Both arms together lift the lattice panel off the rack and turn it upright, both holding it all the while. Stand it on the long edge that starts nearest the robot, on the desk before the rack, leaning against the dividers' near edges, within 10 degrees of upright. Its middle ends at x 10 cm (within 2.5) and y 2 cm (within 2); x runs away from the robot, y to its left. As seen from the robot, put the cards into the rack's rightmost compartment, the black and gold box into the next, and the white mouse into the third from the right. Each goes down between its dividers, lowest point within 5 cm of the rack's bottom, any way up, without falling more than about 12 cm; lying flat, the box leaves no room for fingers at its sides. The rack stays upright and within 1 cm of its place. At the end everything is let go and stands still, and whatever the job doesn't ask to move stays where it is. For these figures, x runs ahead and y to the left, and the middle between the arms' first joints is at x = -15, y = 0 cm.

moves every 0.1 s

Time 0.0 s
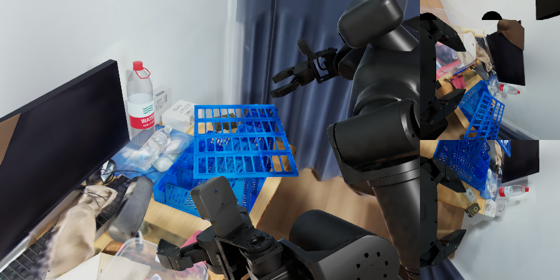C538 R554659537420557519522498598108e662649474 L488630351449557564578499563108e589635310

R497498494494498499500 L503501505503501495500
R493496488488496498500 L506503509505502490500
R487488484484494498490 L507504513507504485490
R485486480481492498489 L509504517510505481490
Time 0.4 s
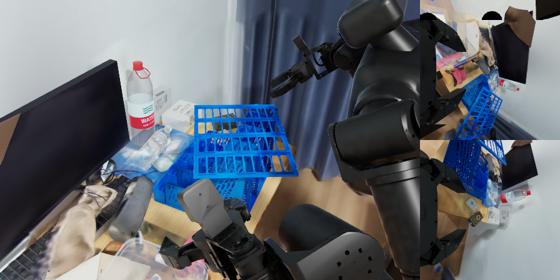C538 R551658529421561499514518597104e656650485 L491632355462559571579480559105e583632307

R484482482480492498485 L510504517510505480485
R493490496488497496489e515468561 L505502510506503489489
R493486487482495495494e510462566 L505503510506503489494
R490480478475493495491e500461568 L509504515509504483491e483490492
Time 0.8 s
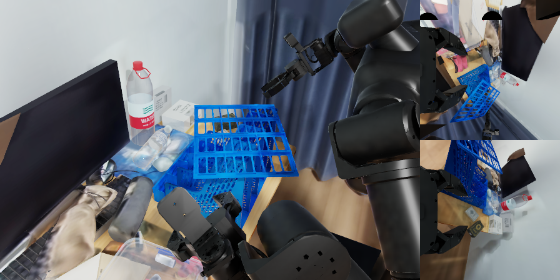C538 R547658524424562484507533594091e655643502 L495633361479557580575457550091e575629304

R487476473469491494493e495457568 L510505517510504480493e482482488
R485474471466490494488e493453566 L509506515509504480488
R484475472465489493491e492451560 L509506514509504479491
R485482476468490492488e489454550 L509506514509504479488e486477489
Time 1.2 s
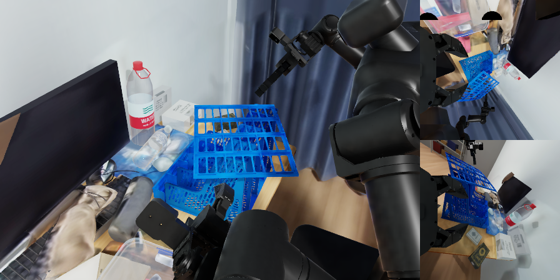C538 R541649511432553449498568573079e652629521 L500634369501547588562430537079e568622299

R487494482476492493491 L509507514509504479491
R487495477478492495488 L509508515509504479488
R486492478478492495491e478475523 L510508516510504479491
R485490478478491496488e473477521 L509507516510504479488
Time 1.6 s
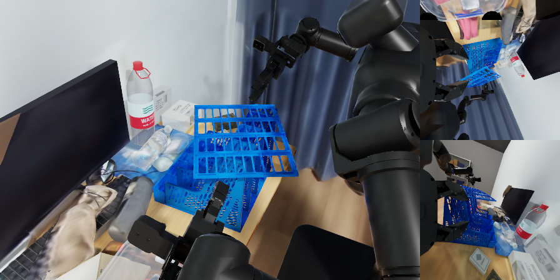C538 R536645501443535426496589545066e643620531 L504636376519531593539411521066e561617297

R487494479479491495491 L510507516509505479491e482484497
R486492477478492495488 L510507516509505480488e481479496
R483488477477492496491 L511509515509505479491
R485489480481493497490e463501500 L510509513507504481490
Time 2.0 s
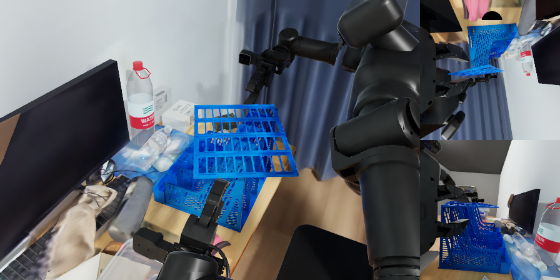C538 R531641492455512412498599514053e628621533 L508637383532510594513401506053e554610297

R487491483484494498493e470497501 L507507511506503485494
R493497491491496498494 L504504508504502491495e484481499
R495499493494497499500 L503503505502502494500e487478498
R497498497497499500500 L504504501500501496500
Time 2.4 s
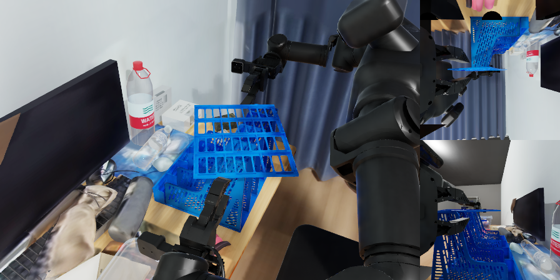C538 R528639488460500408500600500047e621621533 L510638386535500594501400500048e548605297

R498499499e500495503 L502503500
Re502494504
hold
hold
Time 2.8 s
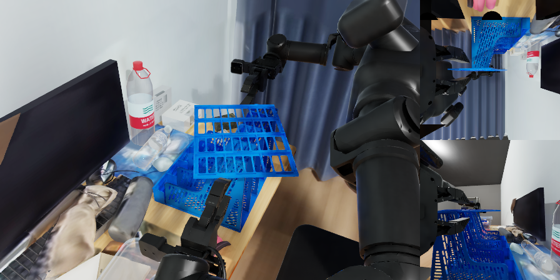C538 R528639488460500408500600500046e621620533 L510639386535500594500400500047e548605297

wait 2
R496498490500500500493 L504500510500500500492
R492496480500500500493 L508500521500500500492
R492498473500499499483 L512499527500501500483
R491500472500499499486e501497502 L512499529500501500487
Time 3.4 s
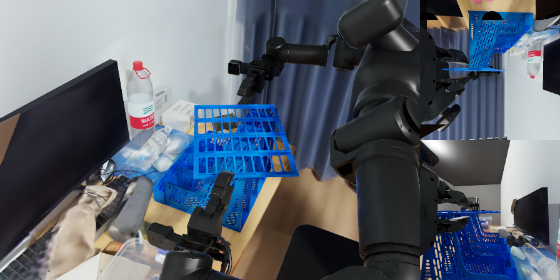C538 R524637480459500409500600500034e621620533 L513639395534500594500400500035e548605297

R493500477500499500482e500496502 L510499523500501500482e495493500
R496501483500499500488 L509499516500501500488e495493500
R497501490500500500490 L507500510500501500489
R498501492500500500494 L504500507500501500494
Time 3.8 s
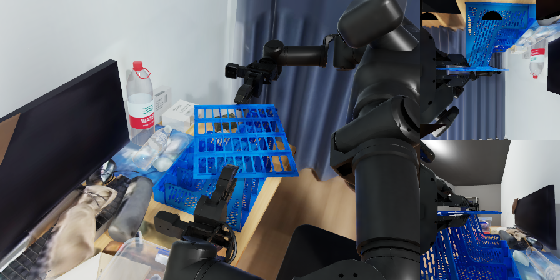C538 R522637474460500409499600500019e620620533 L515638401535500594500400500019e546604297

R499501496500500499481 L502500504500500500481
R500501498500500499482 L502500501500500500483
R500500499500500500490 L501500500500500500490
R500499500500500500495 L501500500500501501495
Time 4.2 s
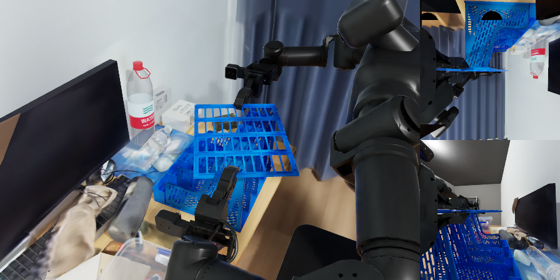C538 R522638473460501408500600500007e621620533 L516638401534500594500400500007e546604297

R500499500500500500494 L501500500500501501495
R500499500500500500494 L501500500500500500495
hold
hold
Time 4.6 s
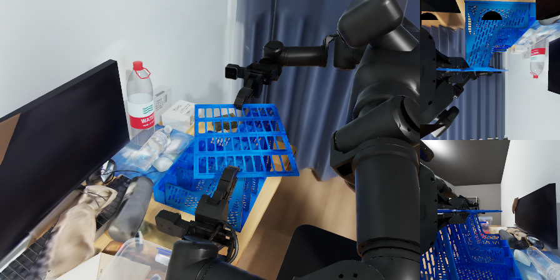C538 R522638473460501408500600501007e621619534 L516638401534499594500400499007e547604297

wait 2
R500490500 L500492500
R500481500500500501494 L500483500500501501495
R504469499503499507494 L501475499503502508495
R509460497505498512494 L504472498505502513495
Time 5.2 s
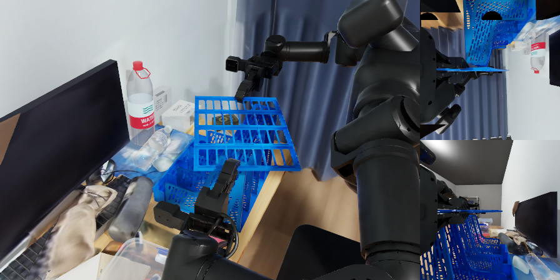C538 R523629473460501408495600503007e623617535 L516631401536499593506400497007e549605297

R516467497507498515494 L506480499506503515495
R521479496507497516494 L507491499506504516494
R527488495507496515494 L509497499506505516495
R530491494508496514494 L510498499505506516495
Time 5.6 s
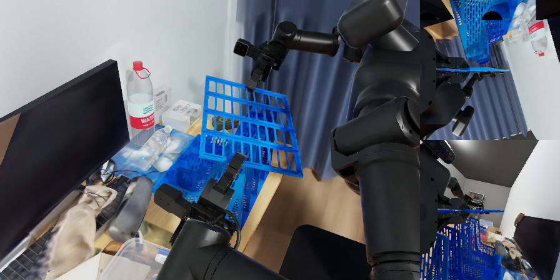C538 R532621471464502407472595513007e631613537 L520627400542500591528405487007e553609297

R534496494508496514494 L512500500505506515495e504504500
R536501494508495513494 L513502500504506515495
R538507493508495512494 L515505500503507515495
R539510493509495512494e540472501 L515506500503507516495
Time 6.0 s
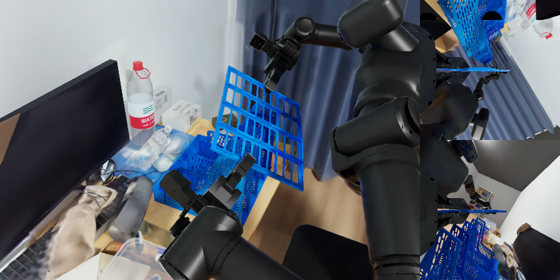C538 R545622469469507405453585522007e645608537 L525629400550505586547415478007e555611297

R539517493509495512494e540469499 L516508501503507516495
R539521493509495511494 L516510501502506515495
R538526493509495510494 L517512501501506515494
R535528494509496511494 L516513502502506516494
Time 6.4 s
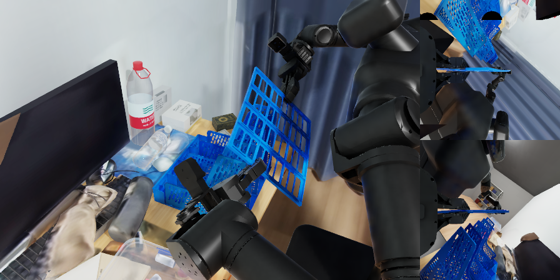C538 R560631467473516405436571530007e660605533 L532634401555516582564429471007e558613296

R530530495508497512494 L515514502502505516494
R528531496508497512494 L515516503502504515494
R523534497509498512494 L513519503502504515494
R520536498509498512494 L511521503502504516494
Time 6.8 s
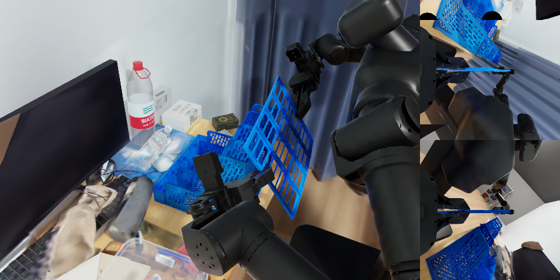C538 R570644467473525407423552536007e672614521 L537641402555528579577447465007e563615296

R513538499508498512494 L508524504503503516494
R508540501508499512494 L505526505503502515494
R501539503508499513494e505518480 L500527506504501515495
R495537504507499513494e499522482 L496527506505501515495
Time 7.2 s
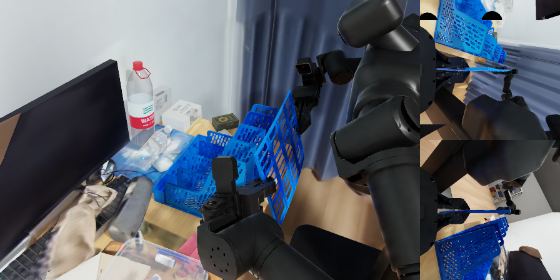C538 R571660468469531410414530540007e676619513 L538652404549537579586470460007e567618297

R487532506506500514494 L491526507506500514495
R483529507506500515494 L488525507507500514495e505519510
R484522506505500513494 L488519506507500512495e504519510
R485515506504500510494 L489513506505500509495
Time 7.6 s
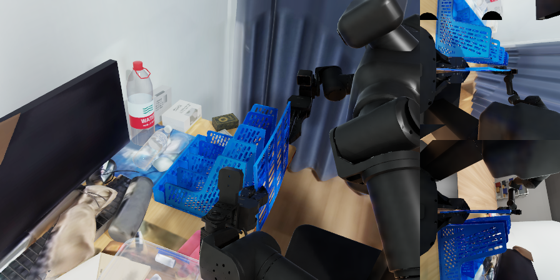C538 R565671471463532413410509542007e672628508 L533662406542539582590491458007e569624300

R490510504502500505494 L492509505503500505495
R494508502 L495507503
R498504500 L498503501
hold
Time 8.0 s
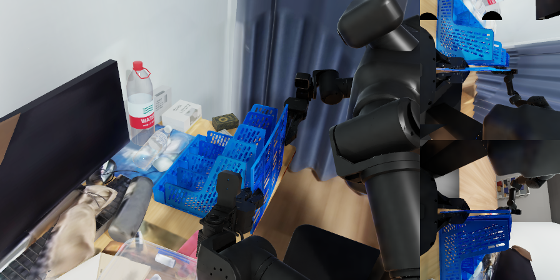C538 R563673472462532413410506542007e670630508 L531664407541539583591494458007e568626301

hold
hold
R500502499 L500500501
R500503500 L499501501
R499503500
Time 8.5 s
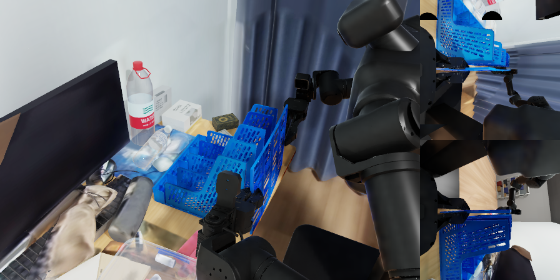C538 R562674472462532413410506542007e670631508 L531665407541538583591494458007e568626302

R499503500 L499501501
R500503500 L499502501
R500503499
R500504499 L500501500
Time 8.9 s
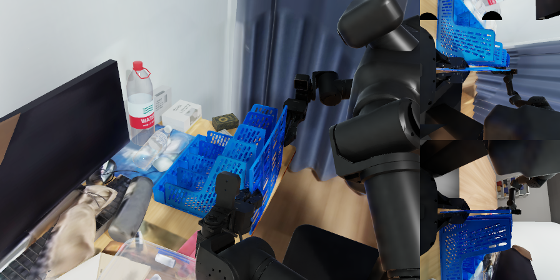C538 R562674472462532413410506542007e669631508 L531665407541538583591494458007e567626302

R500504500 L499501501
R500504500 L500502501
R500504499 L500502500
R501504499 L500502500
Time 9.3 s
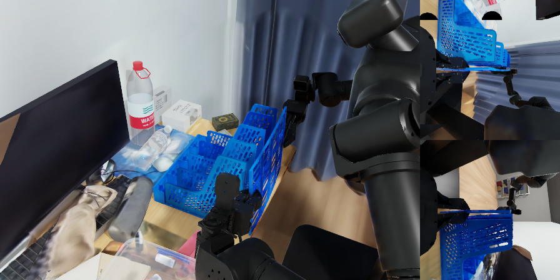C538 R562675472461532413410506542007e669632507 L531666407541538583591494458007e567626302

R501504500 L500502501
R501504500 L500502501
R501504500 L501502500
R501504499 L501502500
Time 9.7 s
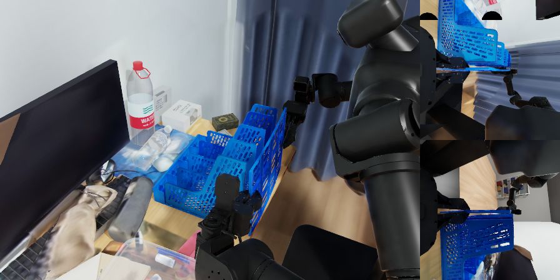C538 R562676472461532413410506542007e669632507 L531667407541539583591494458007e567627302

R501504499 L500503500
R501504500 L500503501
R500504500 L500502501
R500500500 L500500500
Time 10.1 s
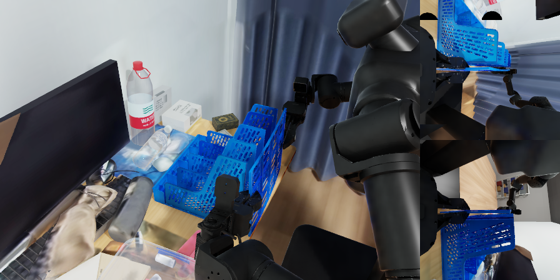C538 R562677473461532413410506542007e668633507 L530668408541538583591495458007e567627303

R500500500
hold
hold
R500501500500500500514 L500500500500500500514
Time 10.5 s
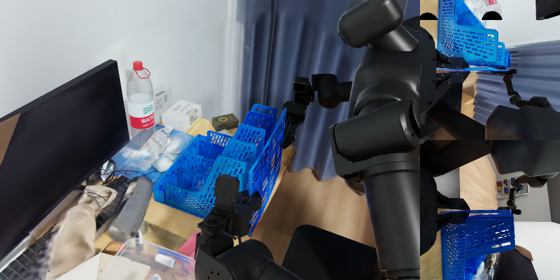C538 R562677473462532413410506542007e668633507 L530667408541538583591494458007e567627303

R500501500500500500509 L500500500500500500510
R500501500500500500507 L500500500500500500507
hold
hold
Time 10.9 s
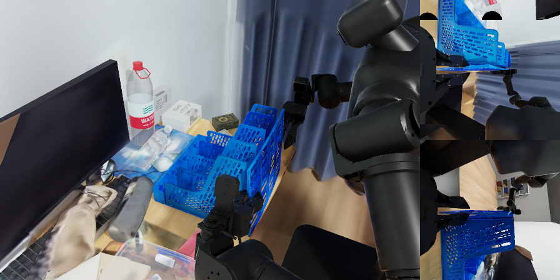C538 R562677473461532413410506542014e668633507 L530667408541538583591494458015e567627303

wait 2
R502500503 L499500497
R503499506 L498500495
R503498511 L494499491
R503497514 L492497489
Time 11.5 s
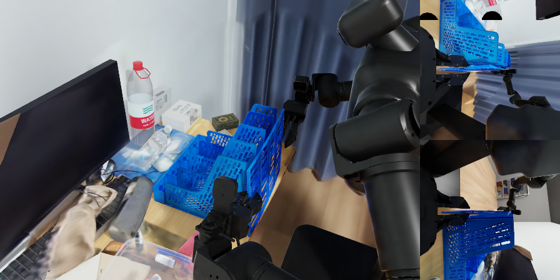C538 R563676475462531413409506542014e668632507 L529667405541538583591495458015e567627302

R504495517 L490495486
R506493519 L490493483
R508491521500501500512 L490490480500500500512
R510490523500501500512 L489487478500500500512
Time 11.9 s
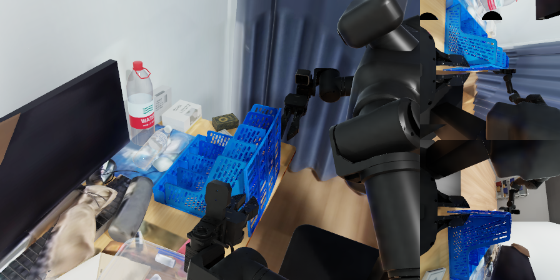C538 R565673482462531413409506542020e669630509 L525663398541537583590494458021e567625301

R508492518501500500512 L491491483499500501512
R505495512501500500507 L494494489499500501507
R502497506 L498497495
R501500503 L499500498
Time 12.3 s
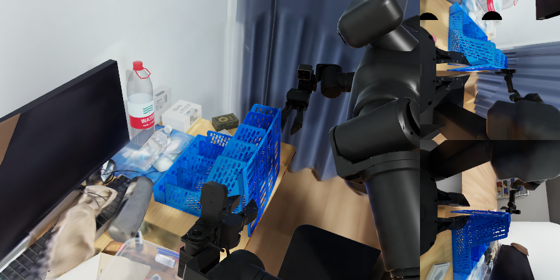C538 R567671486462532413409505542029e669628511 L523660395541538583591495458030e567624300

hold
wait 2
R490502506505496500500
R480505512510492501500
R467506518515488502509
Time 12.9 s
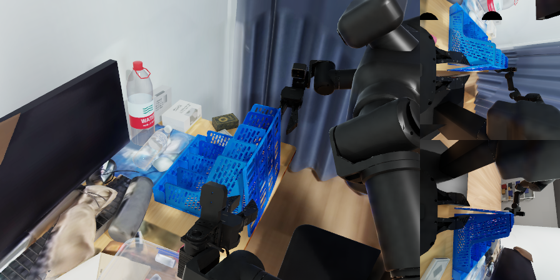C538 R562674490468540414406502535031e662629516 L523661395541538583590495458030e567623300

R460508522518486502509
R455506524519485503513
R454505524519485504509e437497525
R455505522519485504511e438493521
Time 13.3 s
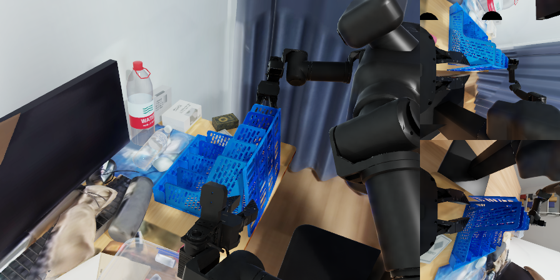C538 R546678499485562423401492513044e639630525 L523661395541538583590495458030e567623300

R459506523520484503508
R462506520519484503511
R463505517518485503508
R467505515518485503511e453483506
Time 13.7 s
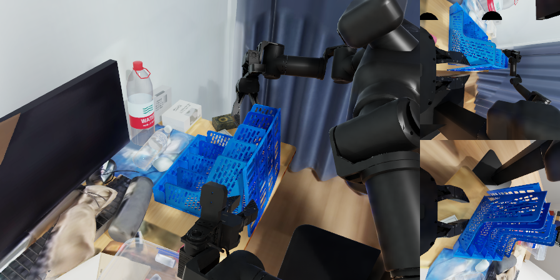C538 R533682507499581441401489487055e617628527 L523661395541538583590495458030e567623300

R470506514519485503508e458479506
R475507516520484503511
R476507512519484503507
R477508512519485502510
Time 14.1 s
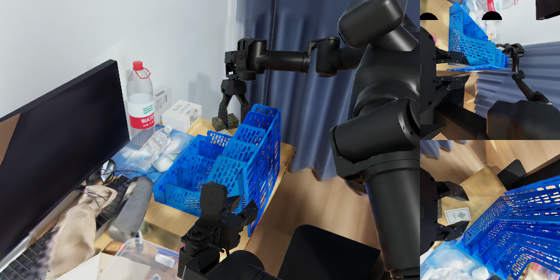C538 R523687514506594467408493462067e602622527 L523661395541538583590495458030e567623300

R477509512518485502508e469480498
R481515509514488502508e474481499
R487520510513490501505
R495520504507495500500
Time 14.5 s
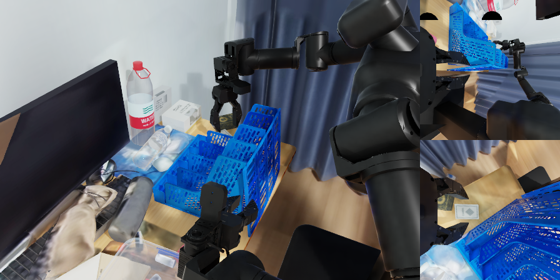C538 R517693517507599487415500447075e593617525 L523661395541538583590495458030e567623300

R498515499
R500508500
R500503499e498496502
Re499495502
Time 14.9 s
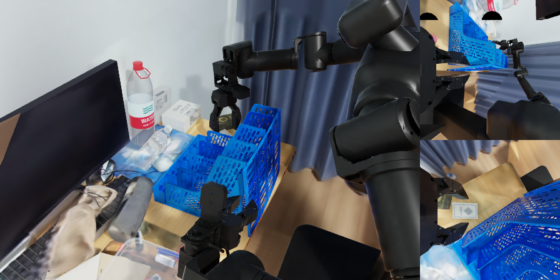C538 R516696517508599488415500447075e592617525 L523661395541538583590495458030e567623300

hold
hold
hold
hold
R499509500
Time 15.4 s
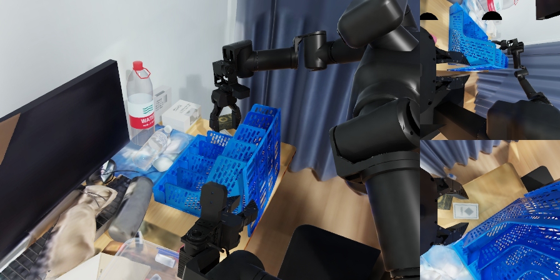C538 R516697517507599488415500447075e591617525 L523661395541538583590495458030e567623300

R499519499500501500500
R501523499
R502523499
R502517499
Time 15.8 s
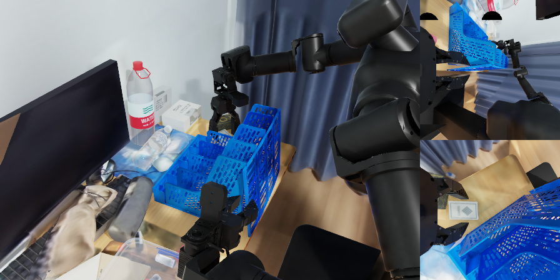C538 R516705518507599488415500448075e589618522 L523661395541538583590495458030e567623300

R502511499
R501505499500500500460
R501503499500500500460
R501502499500500500460
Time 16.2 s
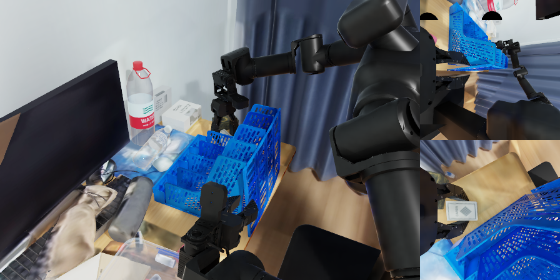C538 R516706517507599488415500448059e589618522 L523661395541538583590495458030e567623300

R501501500500500500460
R501501500500500499460
R501502500500500499460
hold
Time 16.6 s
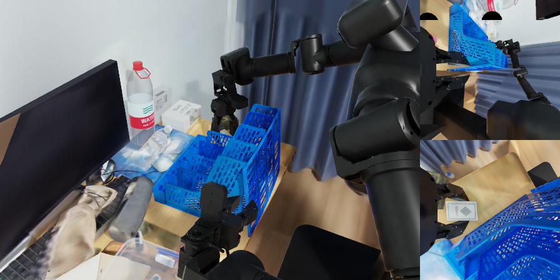C538 R516706517507599488415500448059e588618522 L523661395541538583590495458030e567623300

hold
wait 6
R503492497
R504482495499500500490
R502468494491506500490
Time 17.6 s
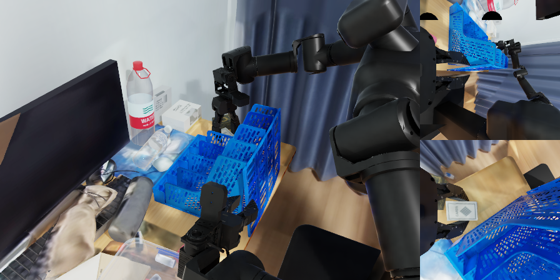C538 R517701515508598485414499449059e591618524 L523661395541538583590495458030e567623300

R500459496484511500490
R499458499482513500490
R498459499481513499490
R498461498481513499490e509488511
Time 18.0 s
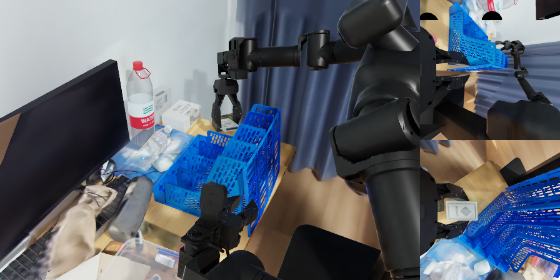C538 R517684513504590457406489467059e595616527 L523661395541538583590495458030e567623300

R498461498482514499490e512488513
R498466498483513499490
R497470492482512499490
R495477488481513499490
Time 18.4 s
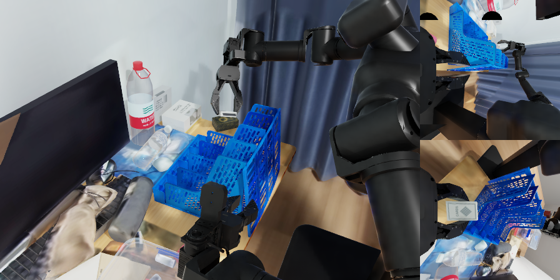C538 R515670510495575435402484490059e599614531 L523661395541538583590495458030e567623300

R494480486481513499490
R493487483481513499490e513503503
R491490480481512499490e513505502
R492499478482512498490
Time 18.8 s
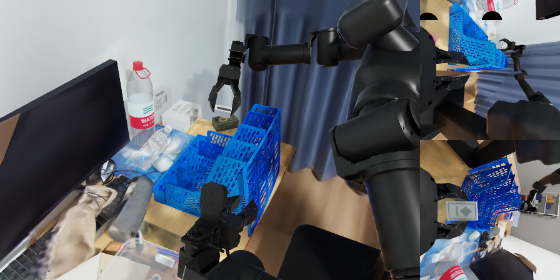C538 R510664503481554418402486514059e604617531 L523661395541538583590495458030e567623300

R490501474481512498490
R491503473481512498490
R488502472481512499490
R491502475483510499490
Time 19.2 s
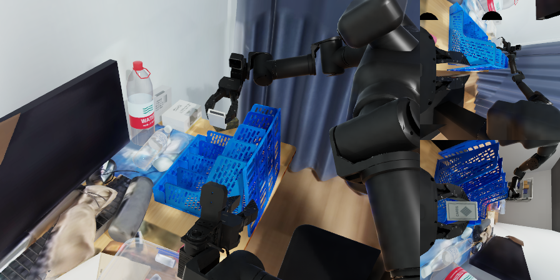C538 R505665492466532412406495534059e609624529 L523661395541538583590495458030e567623300

R493502479486509499490
R495501486490506500490
R498500491494503500490
R498498496497502500490
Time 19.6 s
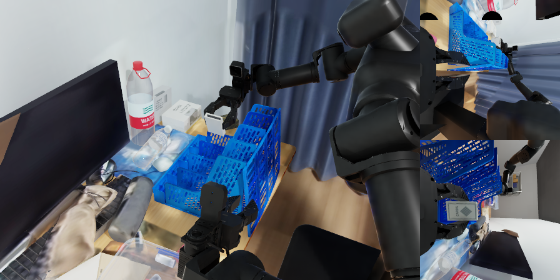C538 R504666487459521411409500542059e611628526 L523661395541538583590495458030e567623300

R499498499
R499498501
R499498501
R499498500
R499498500
hold
hold
R500498500
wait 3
R500506500
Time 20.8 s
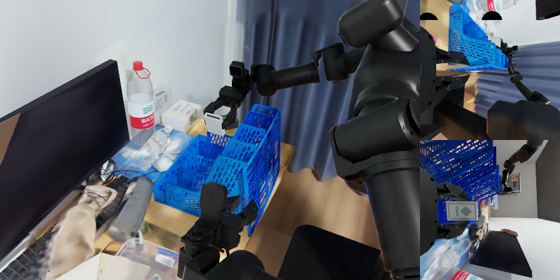C538 R503666487459521411409500542059e611628526 L523661395541538583590495458030e567623300

R501512499
R501523499
R501530499
R500527499
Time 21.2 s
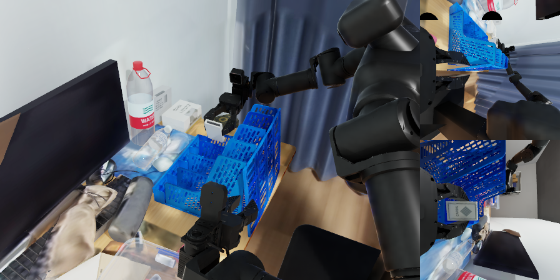C538 R503674487459520411409500542059e608631522 L523661395541538583590495458030e567623300

R500519499
R500511500
R500507500
R500504499501499500514
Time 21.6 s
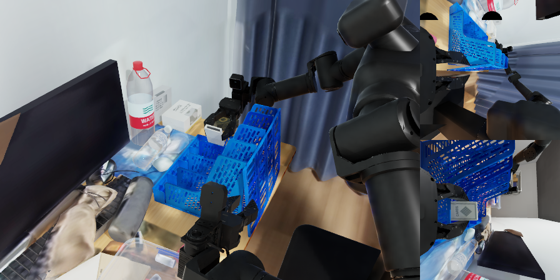C538 R503678487459520411409500542060e605633519 L523661395541538583590495458030e567623300

R500502499501499500513
R500500499500500500511
R501501500500500500505
R501502500
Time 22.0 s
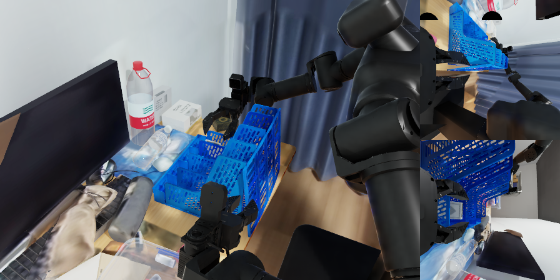C538 R503678487459520411409500542071e605633519 L523661395541538583590495458030e567623300

R501502500
R501502499
R501502499
R501502499
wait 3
R501490507501502499500
R503479513502505498500
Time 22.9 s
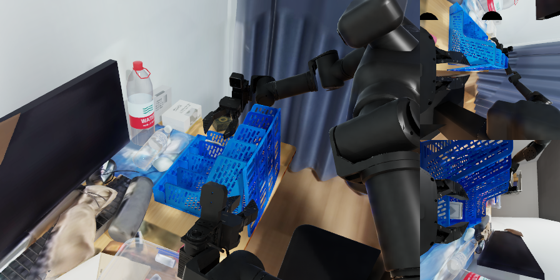C538 R503676488457522412410501544071e609631522 L523661395541538583590495458030e567623300

R511488536505512495505
R519504553508518492505
R524513561509521491507
R523512559508521491505e548478516
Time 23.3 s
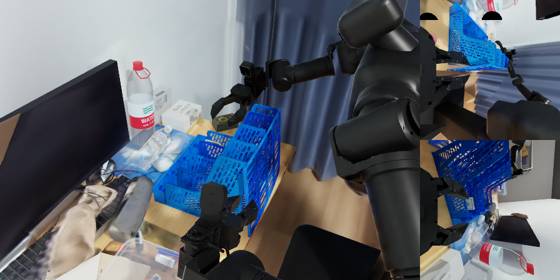C538 R509676510438536430426503567077e627622532 L523661395541538583590495458030e567623300

R523513559508521491507e542478511
R522512559508521491505
R523512559508521491507
R523512559508520491505
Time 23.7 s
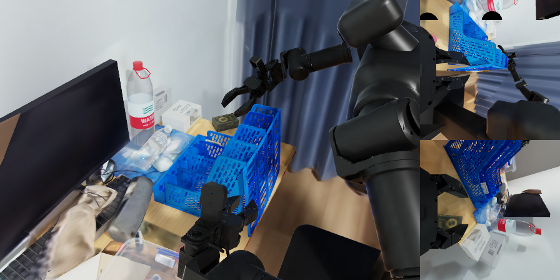C538 R517682535425551457451502587084e641613536 L523661395541538583590495458030e567623300

R518519544506515493505
R512524530505510495500
R507523513502505497500
R503518504
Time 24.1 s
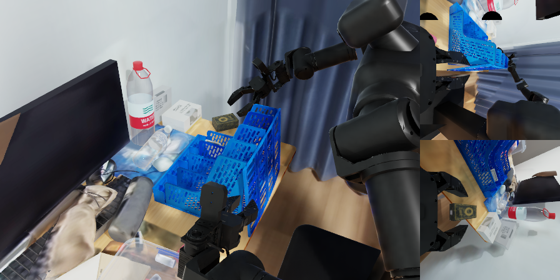C538 R521690546424557470463500593088e643611537 L523661395541538583590495458030e567623300

R500509500
R500503500
Re502504498
Re502504498
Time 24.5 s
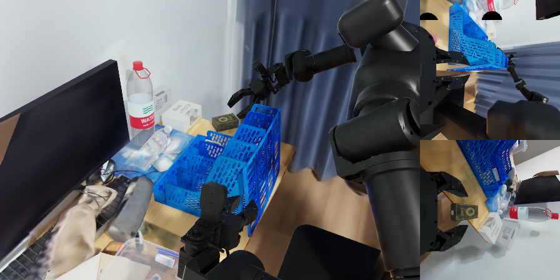C538 R521691546424558470463500593088e643613536 L523661395541538583590495458030e567623300

hold
hold
hold
R501506502
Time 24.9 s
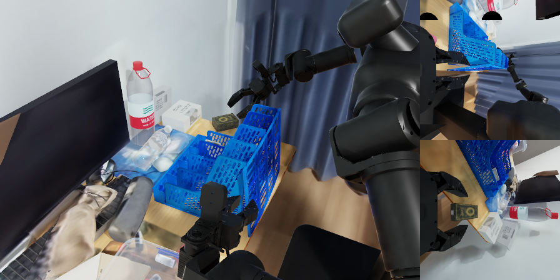C538 R521691546424557469463500593088e643614535 L523661395541538583590495458030e567623300

R501513504
R500519504
R500522501
R500520500
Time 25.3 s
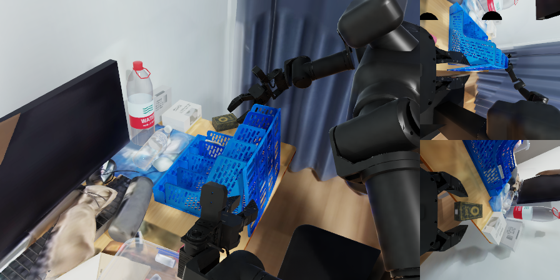C538 R522699546424558469463500593088e641619533 L523661395541538583590495458030e567623300

R500517501
R499510501
R499506501
R500502501500500500460
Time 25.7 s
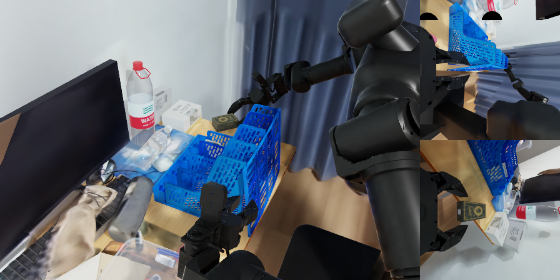C538 R522703547424558470463500593084e639622532 L523661395541538583590495458030e567623300

R500501500500500500460
R500500500500500500460
R500500500500500500460
R500500501500500500460
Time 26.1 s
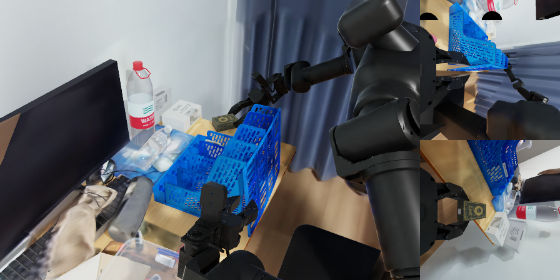C538 R522703547424558469463500593061e639622532 L523661395541538583590495458030e567623300

R500500501500500500460
R500500500500500500460
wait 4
R499490499
R498479498500501499490
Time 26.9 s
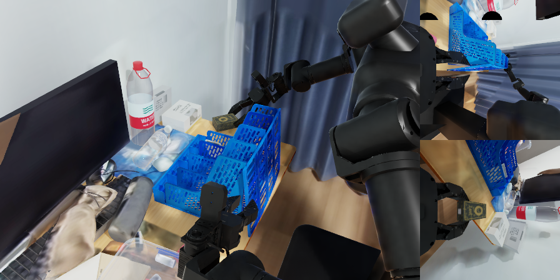C538 R522701546425558469463501593061e639620533 L523661395541538583590495458030e567623300

R488466482500506493490
R479459466500511487490
R472451452500510487490
R471450453500511487490
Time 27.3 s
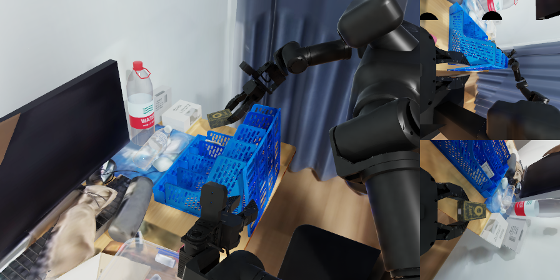C538 R516689534434573482481507598061e637612536 L523661395541538583590495458030e567623300

R470450453500512487490
R468448451500511487490e433530486
R470453448500512487490e418530476
R471457443499513487490
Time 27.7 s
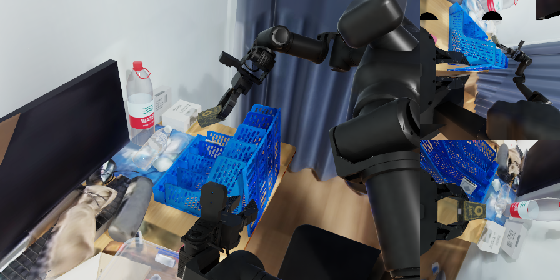C538 R507674516448585493501509600061e615620532 L523661395541538583590495458030e567623300

R482468436499516482490e422498476
R486471423499517478490e421488475
R493476415499519474490e422479473
R499481413500519471490e423454479
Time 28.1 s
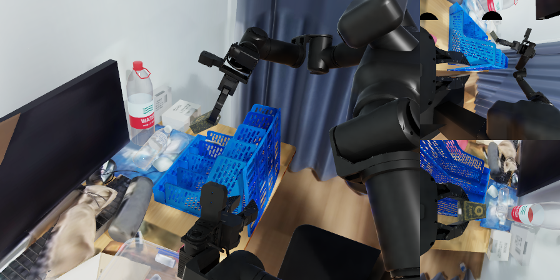C538 R502666491469595498526510596061e593617525 L523661395541538583590495458030e567623300

R502487426502514475490e435444484
R501490451505511482490e450446484
R498493476504507491490
R497495487502504496490
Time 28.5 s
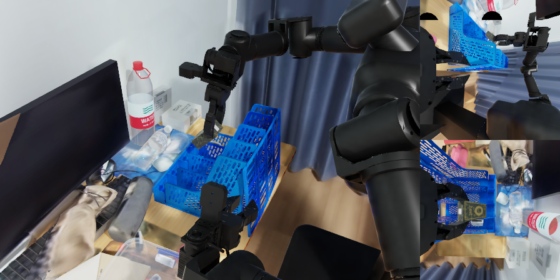C538 R503662471491600503541501591061e575601519 L523661395541538583590495458030e567623300

R499499494500502498490
R499499498e497492499
Re499494501
R499498502
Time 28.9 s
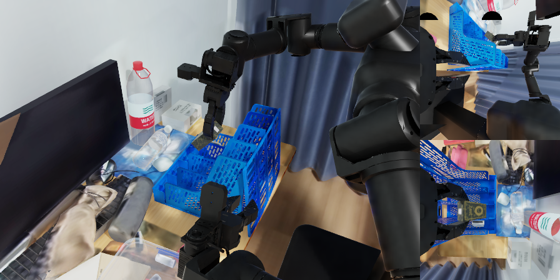C538 R503662470492600503541500591061e573599518 L523661395541538583590495458030e567623300

hold
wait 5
R501506499
R502513499
R503525499
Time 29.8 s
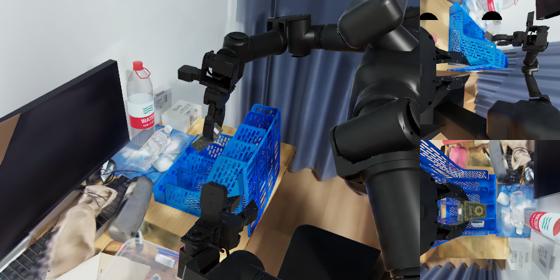C538 R503665470491600503541501591061e573600518 L523661395541538583590495458030e567623300

R502532500e499497500
R502534500e497494499
R501530504
R500523502
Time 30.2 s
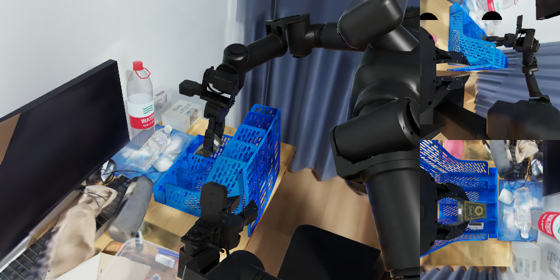C538 R503677470492600503542501591061e573600518 L523661395541538583590495458030e567623300

R502518499
R501511500e497493499
R501507500e496489499
R499501502502500500514
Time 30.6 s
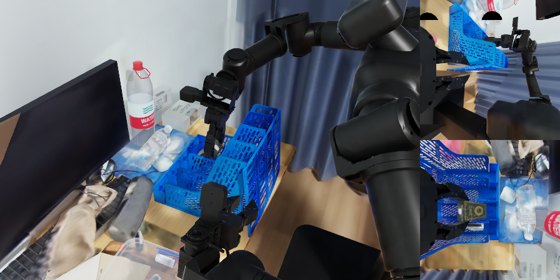C538 R503681470492600503542500591062e573599517 L523661395541538583590495458030e567623300

R499500500501500500512
R500501499500500500509
hold
hold
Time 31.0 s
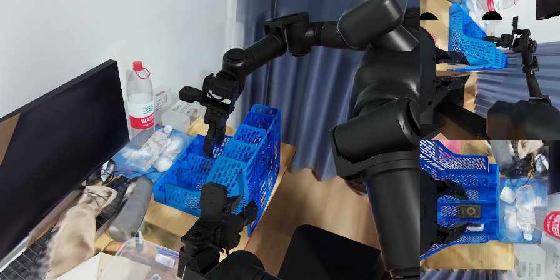C538 R503681470492600504542500591071e572598517 L523661395541538583590495458030e567623300

hold
hold
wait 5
R502487504 L489497502494497502500
R505475508 L478495505489495504500
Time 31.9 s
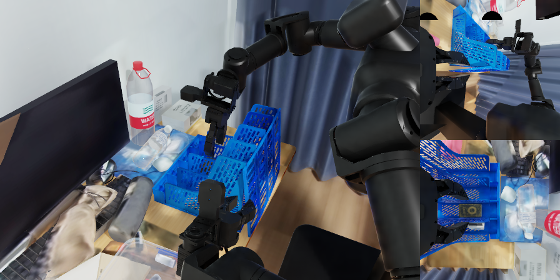C538 R504679471493600504542500591071e574598519 L520661395538543582592493461030e565621299

R510475528501500502500 L466489508483494507505
R517483545502500503500 L459488509479493508505
R520487555502501504500 L456485510478493509507
R519485553502500505500e540483532 L457485511479492509505
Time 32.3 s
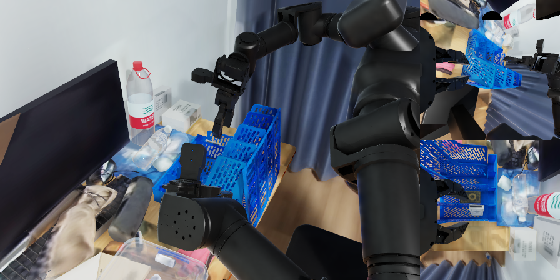C538 R511673489489599506542500591071e586593530 L503657398524570568596492474036e549608299

R519483554502500505500e541483528 L457487515479491508507
R519483555503500505500 L457489517479490507506
R519484555503500505500 L457496523480487506509
R518483553503500505500 L456501528481484506507
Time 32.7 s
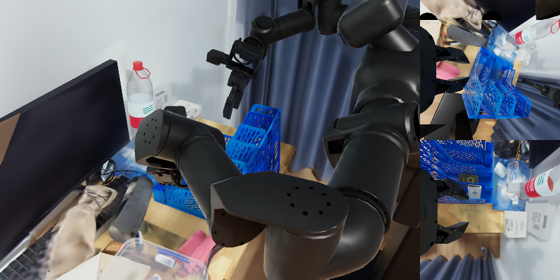C538 R520667511482598509541499591071e602588539 L486653408506587548600496495044e524580310

R515484547502501505500 L460511535484481504511
R512486538502501504500 L465518544489479502508
R508490526 L473524550494478500511
R504493515 L477526554497478500508
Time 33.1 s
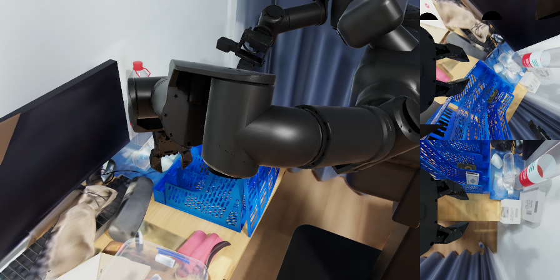C538 R524663524478597511542499591071e613585543 L472660428491593536596499527056e508562337

R501495507 L480527554498477500512
R499497503e503504500 L480527554499477500508
R498498500e502504500 L480527555499478499511
L480527554499477499508
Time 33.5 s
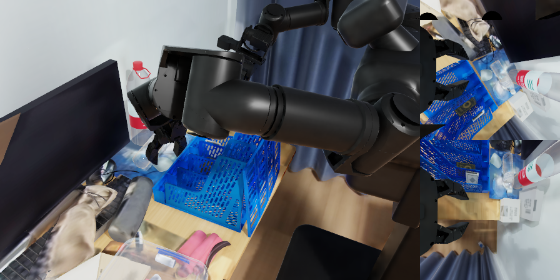C538 R525663525478597511542499591071e614586543 L464671451481594529581499558068e501567363

L479526555499477500512
L479527554499477500509
L484530542499483501508
L489532527500489501500e506537534
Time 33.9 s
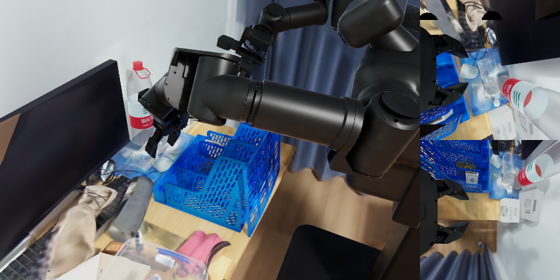C538 R524662525478597512542499591071e614586543 L458682470473594521562500578079e502578386

L494526510500494500500e503529515
L499519503
L499508501
L500502501
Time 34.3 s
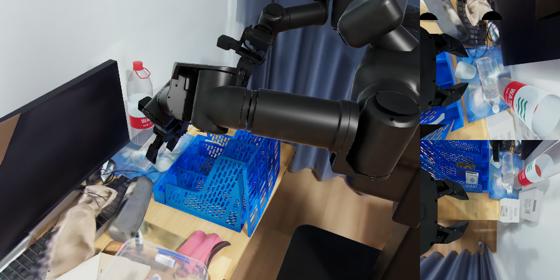C538 R524662525478597512542499591071e614586543 L457688472472594520559500581080e502585389

hold
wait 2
L499506501500497500500
L498513501500495500500
L500521500500496500500
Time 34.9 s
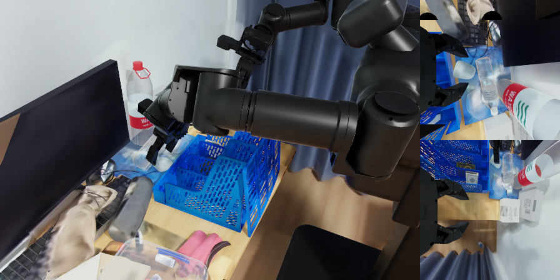C538 R524662525478597512542499591071e614586543 L456691473471594520556500583080e503588390

L500524499
L500523498
L500519498
L500512499e502515501
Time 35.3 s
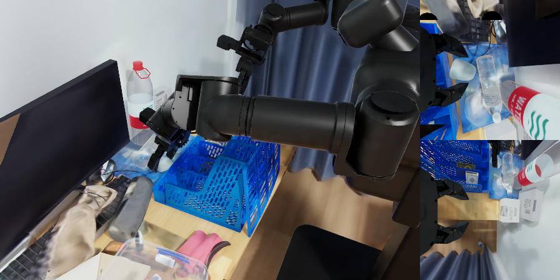C538 R524662525478597512542499591071e614586543 L456699473471594519555500583080e504593392

L500508499e501513499
L501504500500499499460
L499502499500500499460
L499500499500500500460
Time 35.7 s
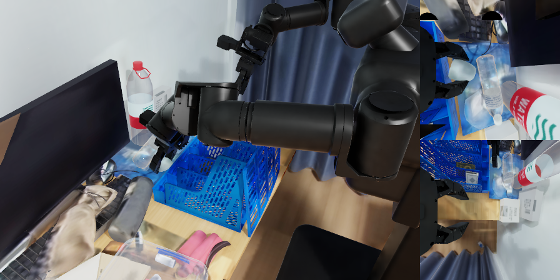C538 R524662525478597512542499591071e614586543 L456700473472594519555500583060e504595392

L500500499500500500460
L500501499500500500460
L500501499500500500460
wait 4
L500490499
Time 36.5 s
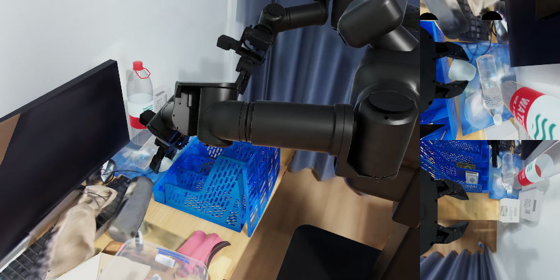C538 R524662525478597512542499591071e614586543 L456700472472594519555500583060e504595391

L500479499
L499460502
L499448503
L519454492497498495490
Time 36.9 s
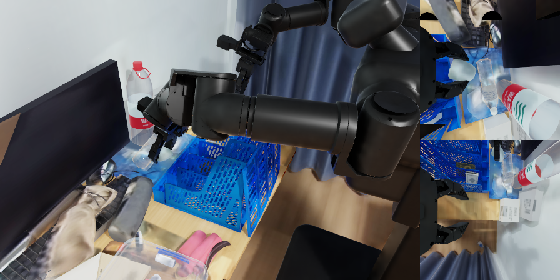C538 R524662525478597512542499591071e614586543 L458686471473595517554500584060e502587386

L541466480494496489490
L554476475493496486490e494491472
L555478473493495486490e494497472
L549483479494496488490
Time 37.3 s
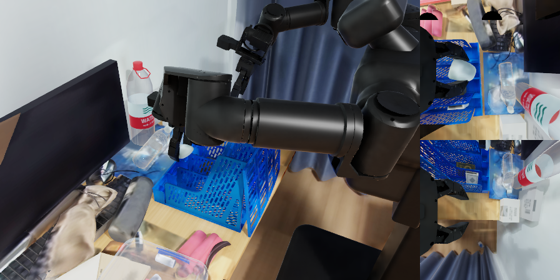C538 R524662525478597512542499591071e614586543 L479676459491600505547500588060e499582376

L541486482495497490490
L526489488497498494490
L515493492498499497490e499508489
L507496497e499510494
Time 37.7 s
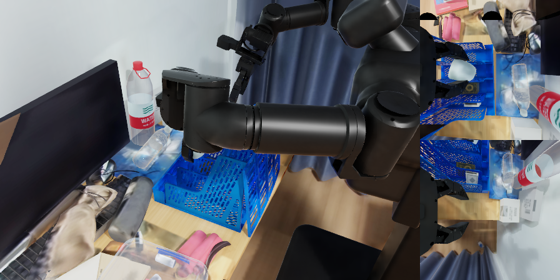C538 R524662525478597512542499591071e614586543 L489673454499600499544501590060e499582372

L504499501
hold
hold
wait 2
L499508501
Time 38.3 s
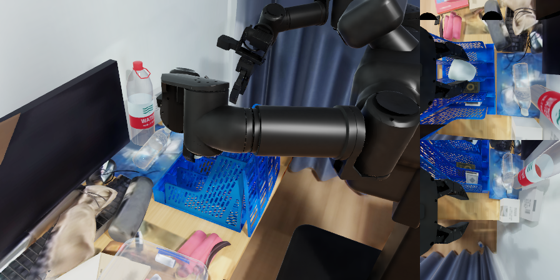C538 R524662525478597512542499591071e614586543 L489673455500600500544500590060e499584371

L499517502
L501520501
L501519500e501519501
L501513500e501518499
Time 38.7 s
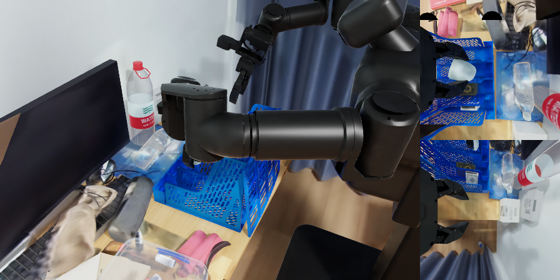C538 R524662525478597512542499591071e614586543 L489680455499600500545501590060e499588372

L503508501
L500502501500500499514
L499501500500500499513
L501500501500500500511
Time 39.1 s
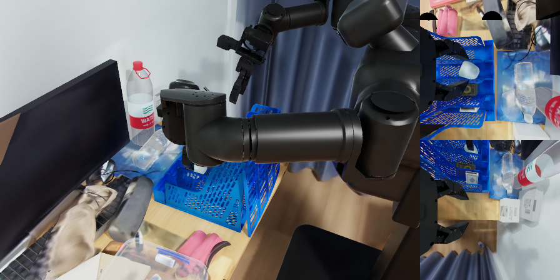C538 R524662525478597512542499591071e614586543 L489681455500600500544500590069e499590372

L502501501500500500505
L501501500
L501500500
hold
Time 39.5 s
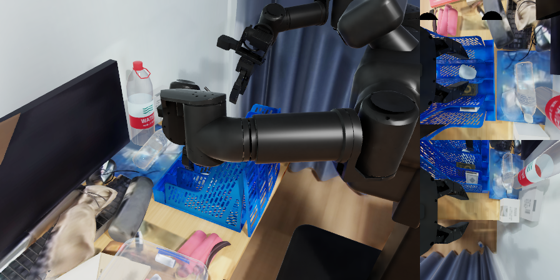C538 R524662525478597512542499591071e614586543 L489681455500600500544500590072e499590372

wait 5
L498488495
L495475490
L485473471502500503500
L479478454504500506500
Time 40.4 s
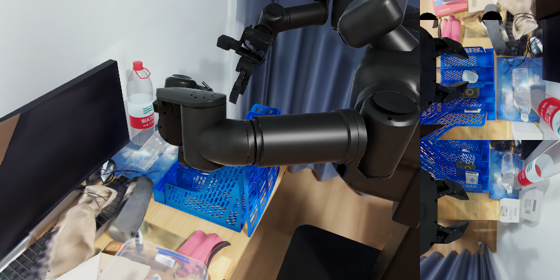C538 R524662525478597512542499591071e614586543 L485673446497600501544500590072e499586362

L479480445504500507500
L483477447504500507500
L486478455504500506500
L489481463503500505500
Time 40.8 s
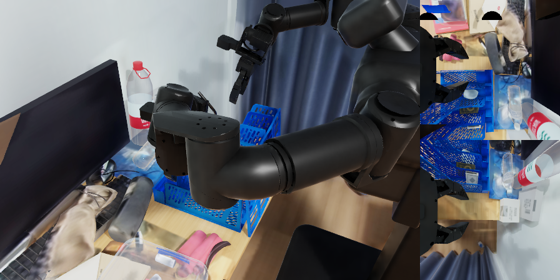C538 R524662525478597512542499591071e614586543 L478665425488599506544500590072e503583339

L493487477502501504500
L495492486502501503500
L499496494
L499498498
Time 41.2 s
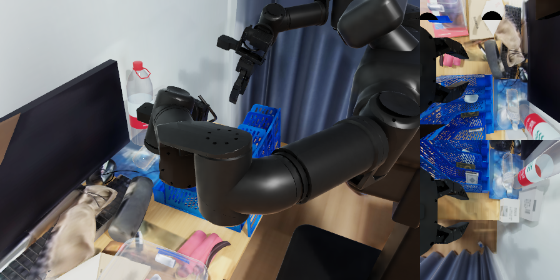C538 R524662525478597512542499591071e614586543 L476662420485599508544500590072e506583332

hold
hold
hold
hold
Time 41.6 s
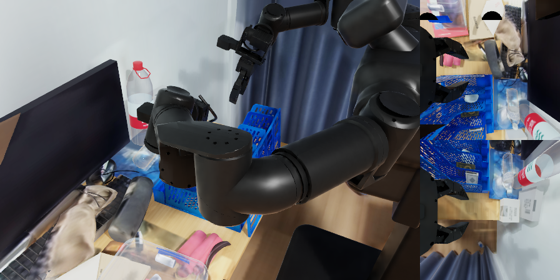C538 R524662525478597512542499591071e614586543 L476662420485599508544500590072e506583332

hold
hold
hold
hold
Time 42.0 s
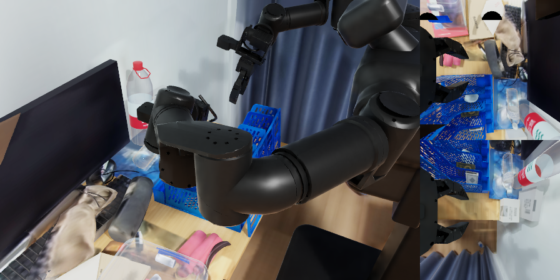C538 R524662525478597512542499591071e614586543 L476662420485598508544500590072e506583332

hold
hold
hold
hold
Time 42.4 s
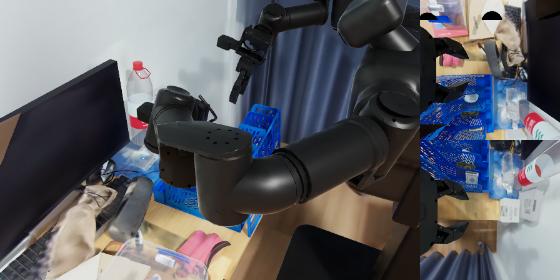C538 R524662525478597512542499591071e614586543 L476662420485598508544500590072e506583332

done
